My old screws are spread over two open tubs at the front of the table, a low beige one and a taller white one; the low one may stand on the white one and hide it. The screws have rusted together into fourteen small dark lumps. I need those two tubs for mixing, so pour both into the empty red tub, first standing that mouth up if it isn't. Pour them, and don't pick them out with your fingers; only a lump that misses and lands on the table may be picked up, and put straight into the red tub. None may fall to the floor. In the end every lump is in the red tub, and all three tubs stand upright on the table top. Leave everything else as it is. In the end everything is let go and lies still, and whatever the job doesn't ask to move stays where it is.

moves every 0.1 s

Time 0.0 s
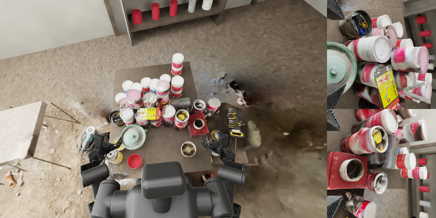C564 R572755332473556578595502531108e573745208 L413757331522557579597499474108e420747210

L515503496500503500495
L530507493500506500500
L548512487499510501490
L558515484498512501492
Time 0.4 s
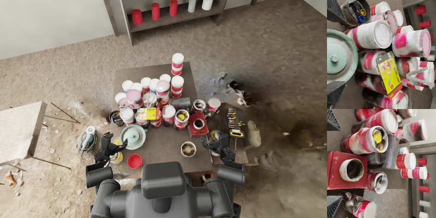C564 R572755332473556578595502531108e573745208 L424759328527557578594500467103e421746206

L565516482498514501488
L566516482499514501491e488488483
L567516481499514500488e484489488
L566516480498514500491
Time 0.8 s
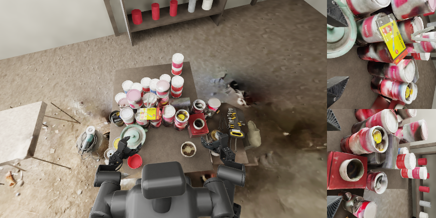C564 R572755332473556578595502531108e573745208 L452766321542559569586501448089e417742199

L566515481498514501488
L567514482499514501491
L567515482499514500488
L567515482499514500491
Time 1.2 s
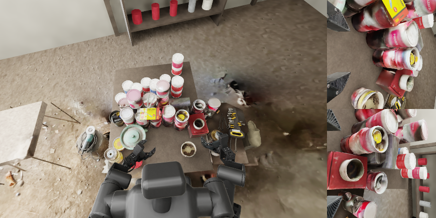C564 R572755332473556578595502531108e573745208 L478772315553561560575501433076e414743204

L566514483499514501487
L566514483499515501491
L566514483499515501488
L565514483499514501491
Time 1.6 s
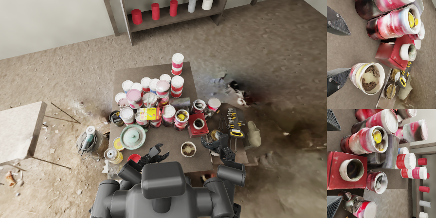C564 R572755332473556578595502531108e573745208 L505778308562562547560500420062e417748216

L566513484499513501488
L565514484500513501491
L564513484500514501488
L561513484499513501491
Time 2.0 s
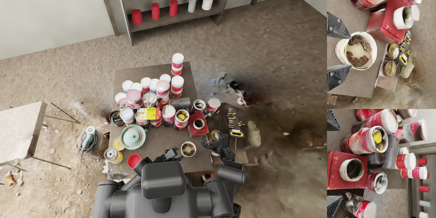C564 R572755332473556578595502531108e573745208 L530784301569564534544500410049e427753228

L550510488500511501491
L539509490500509501494
L520505496500504500500
L507501499
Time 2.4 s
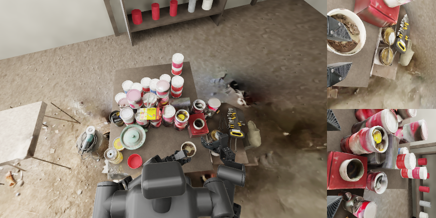C564 R572755332473556578595502531108e573745208 L543786298572564527535500407042e434754235

Le498500504
Le498500504
hold
hold
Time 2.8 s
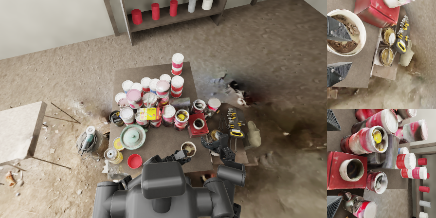C564 R572755332473556578595502531108e573745208 L543787299572564527536500407042e433754236

hold
hold
hold
hold
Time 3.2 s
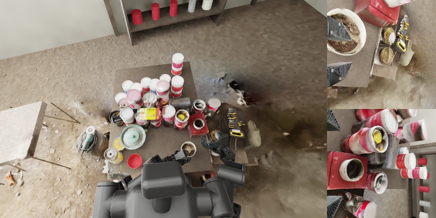C564 R572755332473556578595502531108e573745208 L543787298572564527536499407042e434754236

L508510501
L516520502
L518527502500501501495
L516529502500501501495
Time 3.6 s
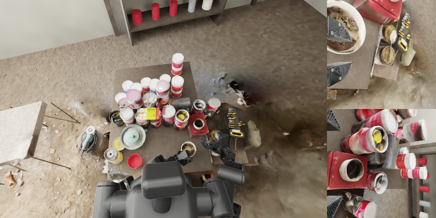C564 R572755332473556578595502531108e573745208 L549794299572564527535500406040e436754237

L512525503500500500491
L509521502499500500493e501500509
L504513502499500500464e497499511
L500505504501500501466
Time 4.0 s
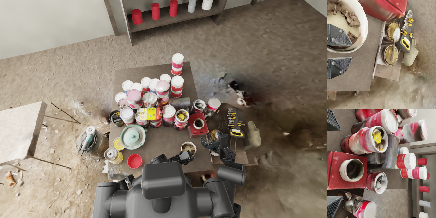C564 R572755332473556578595502531108e573745208 L552801300572564527535499406015e438754239

L500501501501500500477
L500501500500500500494
L500501500500500500494
L500500500500500500494
L496489499499498499494
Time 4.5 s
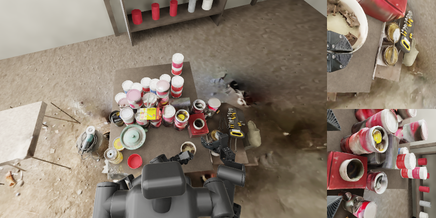C564 R572755332473556578595502531108e573745208 L551801300571565527536500407007e437754238

L492477499499497498494
L477468499497489494494
L462467499495483491494
L450479495492479490494e473492443
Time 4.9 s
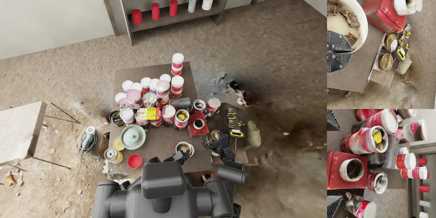C564 R572755332473556578595502531108e573745208 L540791299571561535551491414007e432753226

L447486495492478489494e473486438
L444492495492478489494
L444494494492477489494
L443495494492477489494
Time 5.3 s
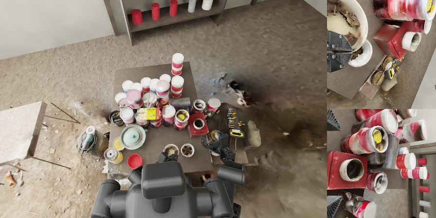C564 R572755332473556578595502531108e573745208 L519787297567554551571472436007e424744201

L444496493491478490494
L442497494491477490494
L443495495492477490494e495462457
L442496494492477490494e494462464
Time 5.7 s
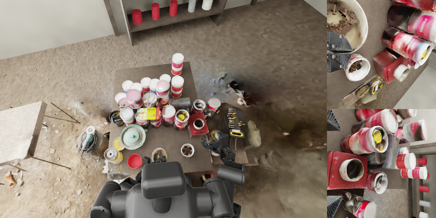C564 R572755332473556578595502531108e573745208 L497785295557551564581453465007e424730181

L442496495493478491494
L444495495492479489494
L446494496492479488494
L459492500495486487494e487480491
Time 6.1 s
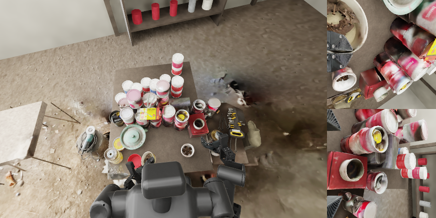C564 R572755332473556578595502531108e573745208 L476783293546550573577437495007e426718171

L473490503498493485494e473490501
L486496502500498492494
L494499502
L500498501
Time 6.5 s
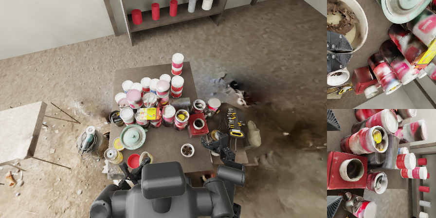C564 R572755332473556578595502531108e573745208 L471782293548546575571429499007e420715171

L500497501
L500497502
L500497502
L500497502
L500497502
hold
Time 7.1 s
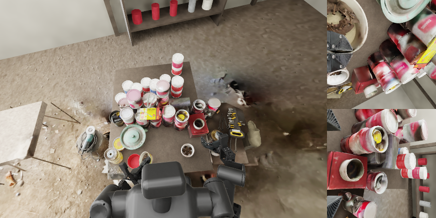C564 R572755332473556578595502531108e573745208 L471782293548546575570429498007e420715171

hold
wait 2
L490496501500499491494
L481493503500497481494
L471500502499496478494
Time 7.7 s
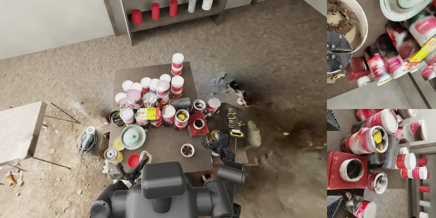C564 R572755332473556578595502531108e573745208 L467778294554535577555416499007e418716172

L471502502499496475494e479503510
L471504502499495475494e479506512
L472506501500496476494
L478507499500497480494
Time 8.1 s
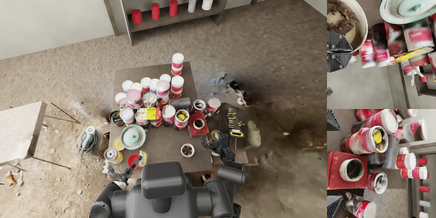C564 R572755332473556578595502531108e573745208 L457778295558513581521402501007e412718176

L480507500500497484494
L485505499500498486494
L487505499500498489494
L489505499500499490494
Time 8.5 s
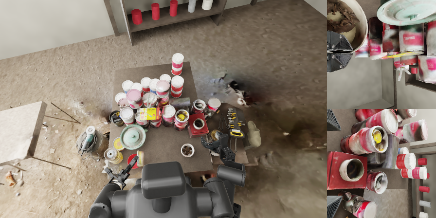C564 R572755332473556578595502531108e573745208 L450779295556501583502400500006e410722180

L490505499500499489494
L489505499501499490494
L489505498501499490494
L489506498500499490494
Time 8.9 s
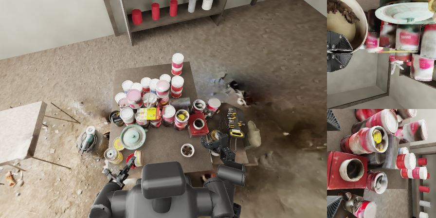C564 R572755332473556578595502531108e573745208 L445779295554490584486401497006e408725183

L490506498500499490494
L490505497500499489494
L489506497500499489494
L488507497501498488494
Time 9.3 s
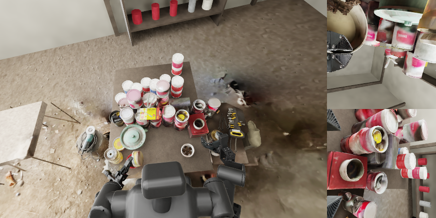C564 R572755332473556578595502531108e573745208 L440780294549480585471405495006e407729188

L486507497501498486494
L486509497501498484494
L485510497502498484494
L493508498500499491494
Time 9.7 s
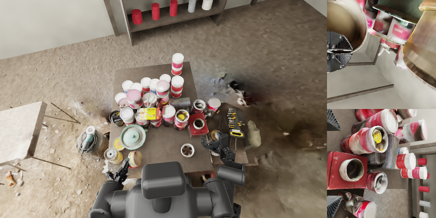C564 R572755332473556578595502531108e573745208 L435782293540467586451413489006e407734194

L499506499
L501503498
L501503498
L501503498
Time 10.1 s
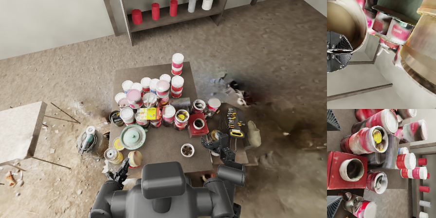C564 R572755332473556578595502531108e573745208 L434782294540467586451414490006e407735195

L501503498
L501503499
L501502499
hold
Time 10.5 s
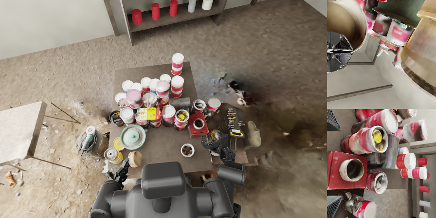C564 R572755332473556578595502531108e573745208 L435783293540468586451414491006e407734194

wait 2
L508495501499502508494
L515490503497503517494
L522486503497504525494
L529486502497505529494
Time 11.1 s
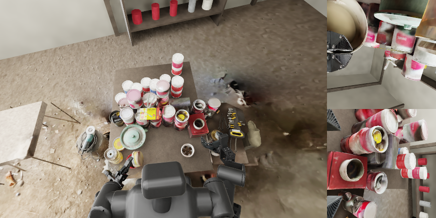C564 R572755332473556578595502531108e573745208 L443781295552486584477403498006e407727187

L533486501498505531494
L534487501498505531494
L532489500499504531494e515479476
L531490499500505531494e515482480
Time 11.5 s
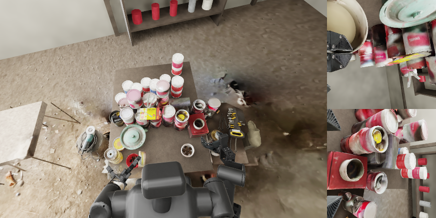C564 R572755332473556578595502531108e573745208 L456779295558517580525403502006e411718176

L529493498500505530494
L530494498501505530494
L531499496501505530494
L533502495502505530494
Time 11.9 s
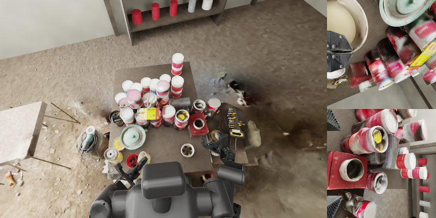C564 R572755332473556578595502531108e573745208 L466780294551541576562422500006e415714172

L537508500504508528494
L542511506506512525494e496527519
L547516517508518522494e490543536
L552519523509522519494
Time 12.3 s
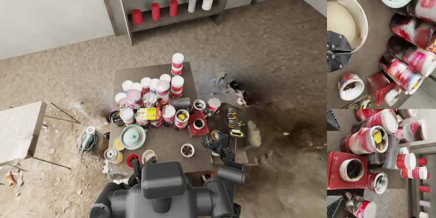C564 R572755332473556578595502531108e573745208 L483789296545556570587456479006e415726181

L551523527510522519494
L551526527510522520494
L550533526509522520494
L549537526509521519494
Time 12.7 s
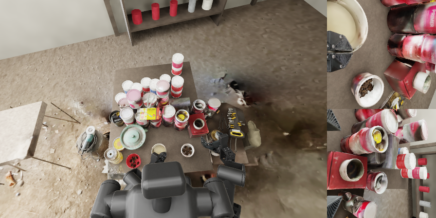C564 R572755332473556578595502531108e573745208 L502803305548562562585487448006e417744204

L538540520507516514494
L528542514505511509494
L513535506502506504494
L506525502
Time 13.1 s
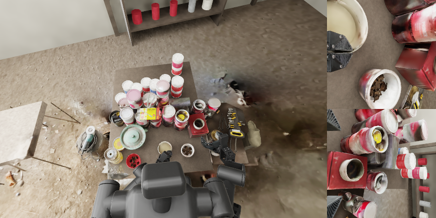C564 R572755332473556578595502531108e573745208 L511818310549564559577499437006e421750217

L501511502500500500530
L501502501500500500530
L501498501500500500525
L501498501501500500510
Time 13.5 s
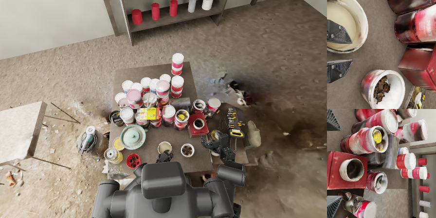C564 R572755332473556578595502531108e573745208 L511820310548565559577500437034e422750218

L501498501
hold
hold
hold
L497487496500500500505
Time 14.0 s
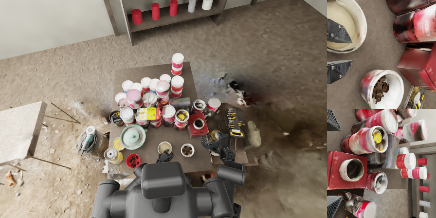C564 R572755332473556578595502531108e573745208 L511819310548564559577500437036e421750218

L493473492500500500505
L501461487500505499505
L510457482500509499500
L536467485500517499500
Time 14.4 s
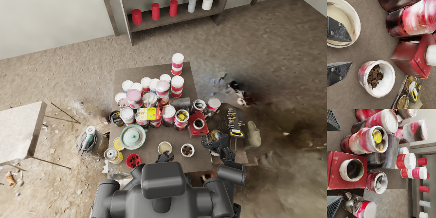C564 R572755332473556578595502531108e573745208 L513806303554565553571499429040e417749218

L557480490501523499500
L563485497502524500500
L562488496501524500500
L550489498501519500500
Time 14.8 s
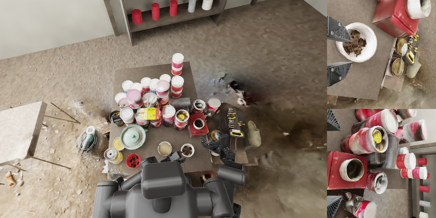C564 R572755332473556578595502531108e573745208 L537800300569565533544499410041e423752236

L538491500502514500500
L520496500501508500500
L507498501
hold
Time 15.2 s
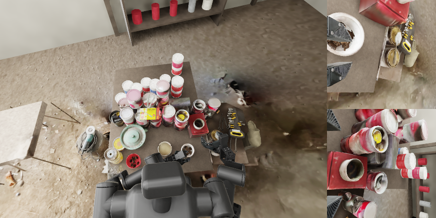C564 R572755332473556578595502531108e573745208 L544799300572564527535500406041e428752244

hold
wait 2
L507510501
L512521503
L513528504500500500496
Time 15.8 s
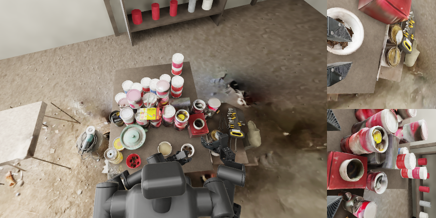C564 R572755332473556578595502531108e573745208 L548804301572564527535499406040e430753244

L512529505
L510526504500500501492
L508521503500500501493
L504511502500499500463
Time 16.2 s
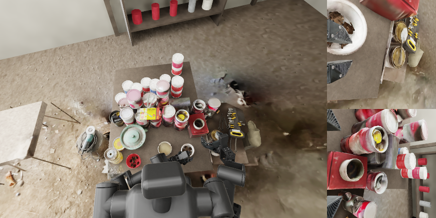C564 R572755332473556578595502531108e573745208 L551813302572564526535499406029e434753246

L500505501500499500466e497499508
L500501501500500500477e496498508
L498502503501501501491
L498502501501500500491
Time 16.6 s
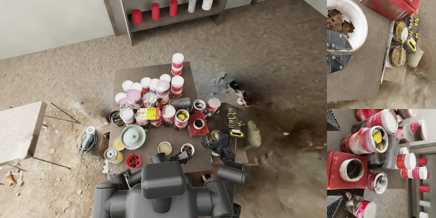C564 R572755332473556578595502531108e573745208 L552813302572564526535499406009e434753248

L499501501501499500491
L498502500
L499502500
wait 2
L495486500499499500491
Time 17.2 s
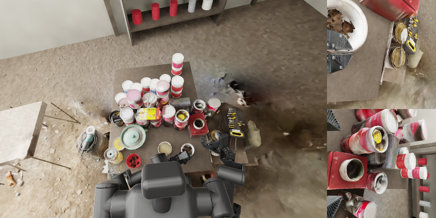C564 R572755332473556578595502531108e573745208 L551813302571565527536499407009e433753246

L492471500498497500491
L481457501497490495491
L471452499496485492491
L456464496493480492491
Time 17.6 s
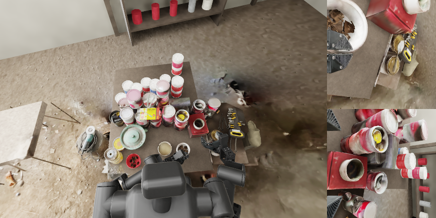C564 R572755332473556578595502531108e573745208 L543801302570564533547494412009e428753240

L454468496492478490491
L450478495491477490491
L448482495491476491491
L448486495491476491491
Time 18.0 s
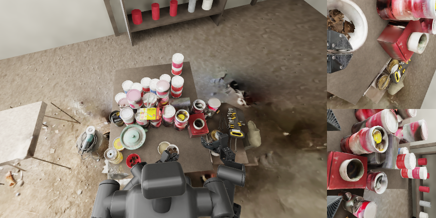C564 R572755332473556578595502531108e573745208 L520791300564560549573475436009e420748213

L448488495491477491491
L446492495491477491491
L446493496492476491491
L446495496492476492491
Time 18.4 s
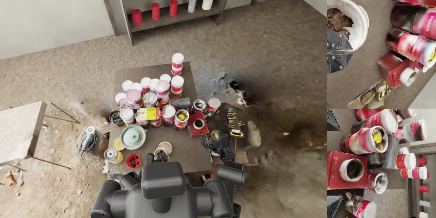C564 R572755332473556578595502531108e573745208 L502789298555559560584461462009e419739193

L446496495491476492491e503468459
L445497496491476492491e504468465
L445498496492476492491
L447497497492477491491
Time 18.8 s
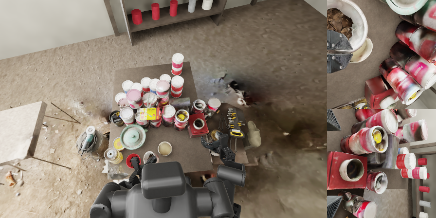C564 R572755332473556578595502531108e573745208 L479788295539562568584445501009e422725177

L449498498492478490491e502477481
L462495504495484487491e488486494
L477494506497491485491
L488496505499496492491
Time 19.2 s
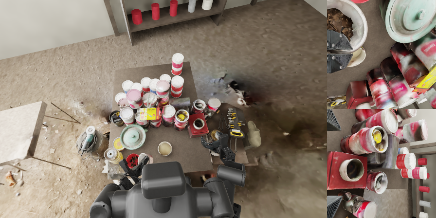C564 R572755332473556578595502531108e573745208 L466787296537560571570432521009e421720174

L494498504
L500498502
L500497502e496499501
L500497502e496499501
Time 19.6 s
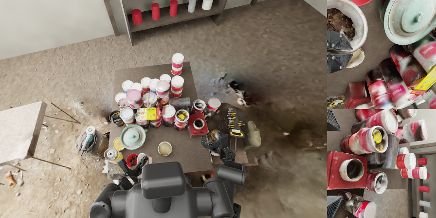C564 R572755332473556578595502531108e573745208 L466787296537560571570432521009e420720174

L500497502
L500498501
L500498501
L500498501
hold
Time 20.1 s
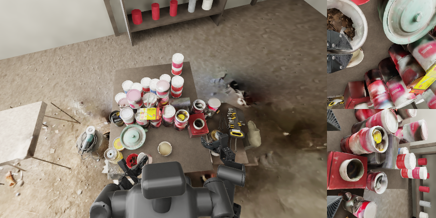C564 R572755332473556578595502531108e573745208 L465786296537560571570432521009e419720174

hold
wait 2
L493497502500497491491
L485494505499494482491
L475499505499492479491e483495503
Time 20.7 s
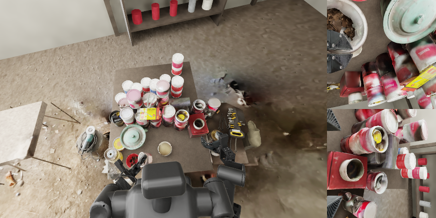C564 R572755332473556578595502531108e573745208 L463783298544552573554420524009e418719174

L474501505500492478491e481496505
L475505503499492477491
L476505504500492477491
L478505503501493479491
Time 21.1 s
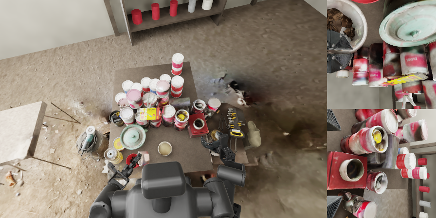C564 R572755332473556578595502531108e573745208 L454783299550534579520406528009e413719176

L479505502502493480491
L481505501502494482491
L483506501502494485491
L484505500502495486491
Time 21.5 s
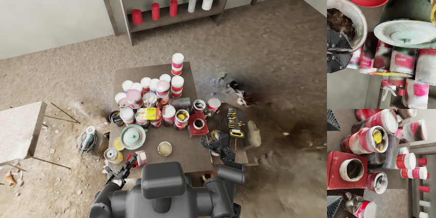C564 R572755332473556578595502531108e573745208 L448784300550520584496403525009e411721179

L486505499502495485491
L486505499503495485491
L487505499503496486491
L487505498503496486491
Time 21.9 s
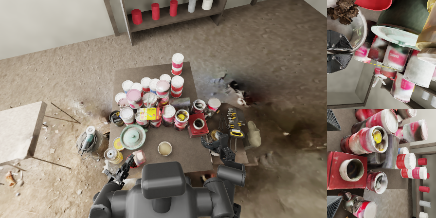C564 R572755332473556578595502531108e573745208 L441785299546503589471406519009e410726183

L486504498503495486491
L487505497503495486491
L488505497504496486491
L489506497504496486491
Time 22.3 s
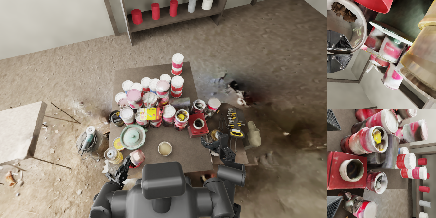C564 R572755332473556578595502531108e573745208 L436786297539489591451413510009e410730187

L489507497504495486491
L494505499502497492491
L499504500
hold
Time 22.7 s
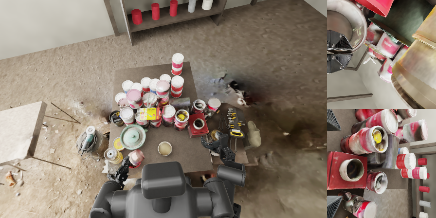C564 R572755332473556578595502531108e573745208 L434787297534483592443418506009e410733191

hold
hold
L507497502497503508491
L513494504495506516491
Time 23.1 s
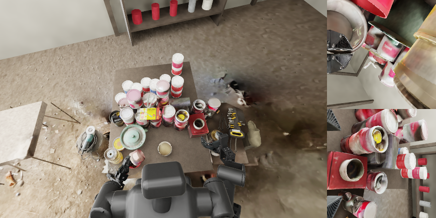C564 R572755332473556578595502531108e573745208 L436787298538489592450414510009e410731189

L519489504494508523491
L524489504493509528491
L526487503494510529491
L528489502494510530491
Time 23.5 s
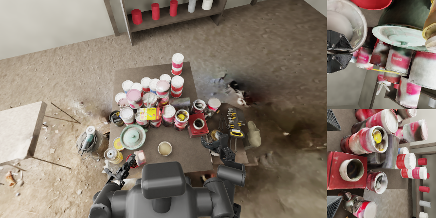C564 R572755332473556578595502531108e573745208 L446785300550517585491404525009e410722180

L527491500496510531491
L527491498497510530491
L525493497498510530491
L526493495500510529492
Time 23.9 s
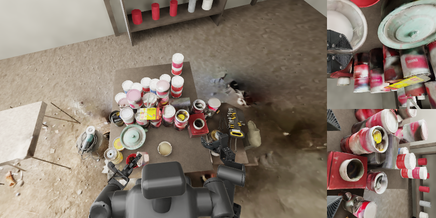C564 R572755332473556578595502531108e573745208 L456784299547545576539412528009e412718176

L526497493501510529492
L528500491501510530492
L528503490503511529492
L529505489505512527492
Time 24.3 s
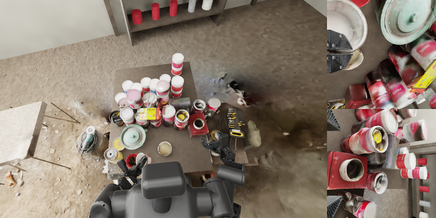C564 R572755332473556578595502531108e573745208 L465786295533562571577439517009e414718175

L530512489507517523492
L532515490509521519492
L528520491510523519492
L528522491509523519492
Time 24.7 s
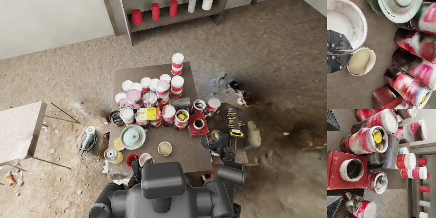C564 R572755332473556578595502531108e573745208 L476793291534563569593466485009e409722181

L527527491509523520492
L527530491510522520492
L523537492509519517492
L519542493507516514492
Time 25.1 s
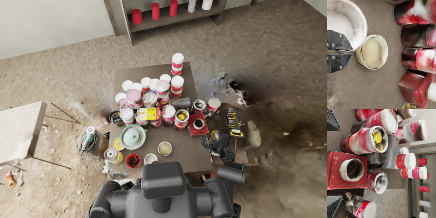C564 R572755332473556578595502531108e573745208 L485806288537564568590495456009e405730190

L511535496503509507492
L505526499500503502492
L500512502500500500528
L500503501501500500528
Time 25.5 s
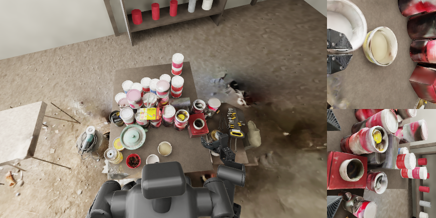C564 R572755332473556578595502531108e573745208 L487815288538564567587499451019e407734194

L500499500500500500524
L500500499500500500509
hold
hold
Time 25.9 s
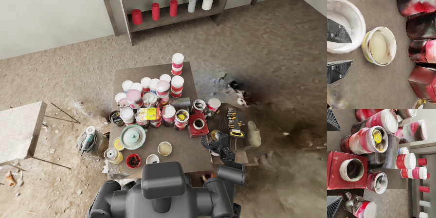C564 R572755332473556578595502531108e573745208 L487814288538564567587499451035e406733194

hold
hold
L496485495500500501506
L493469490500500501506
L481455486500500499505
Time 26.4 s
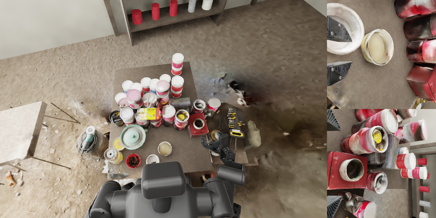C564 R572755332473556578595502531108e573745208 L485806285538564567587500451040e402728192

L468451482
L463462489
L466473496e474462495
L479487500e488479496
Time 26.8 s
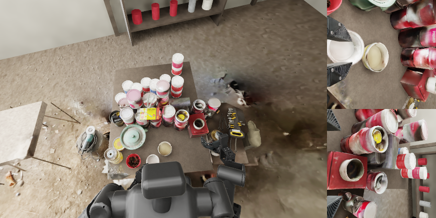C564 R572755332473556578595502531108e573745208 L472793281538564567587499451041e390714189

L493496499
hold
hold
hold
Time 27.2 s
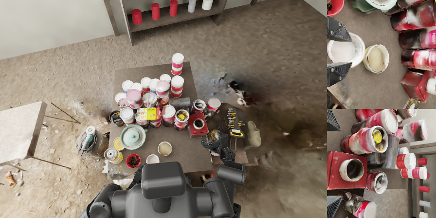C564 R572755332473556578595502531108e573745208 L471793281538564567587500451041e389712189

hold
hold
hold
hold
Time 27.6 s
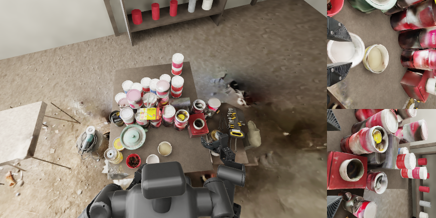C564 R572755332473556578595502531108e573745208 L471792281538564567587499451041e389712189

hold
hold
hold
hold
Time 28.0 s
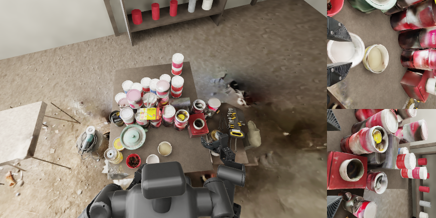C564 R572755332473556578595502531108e573745208 L471792281538564567587499451041e389712189

hold
hold
hold
hold
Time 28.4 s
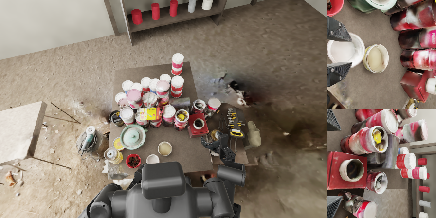C564 R572755332473556578595502531108e573745208 L471792281538564567587499451041e389712189

done
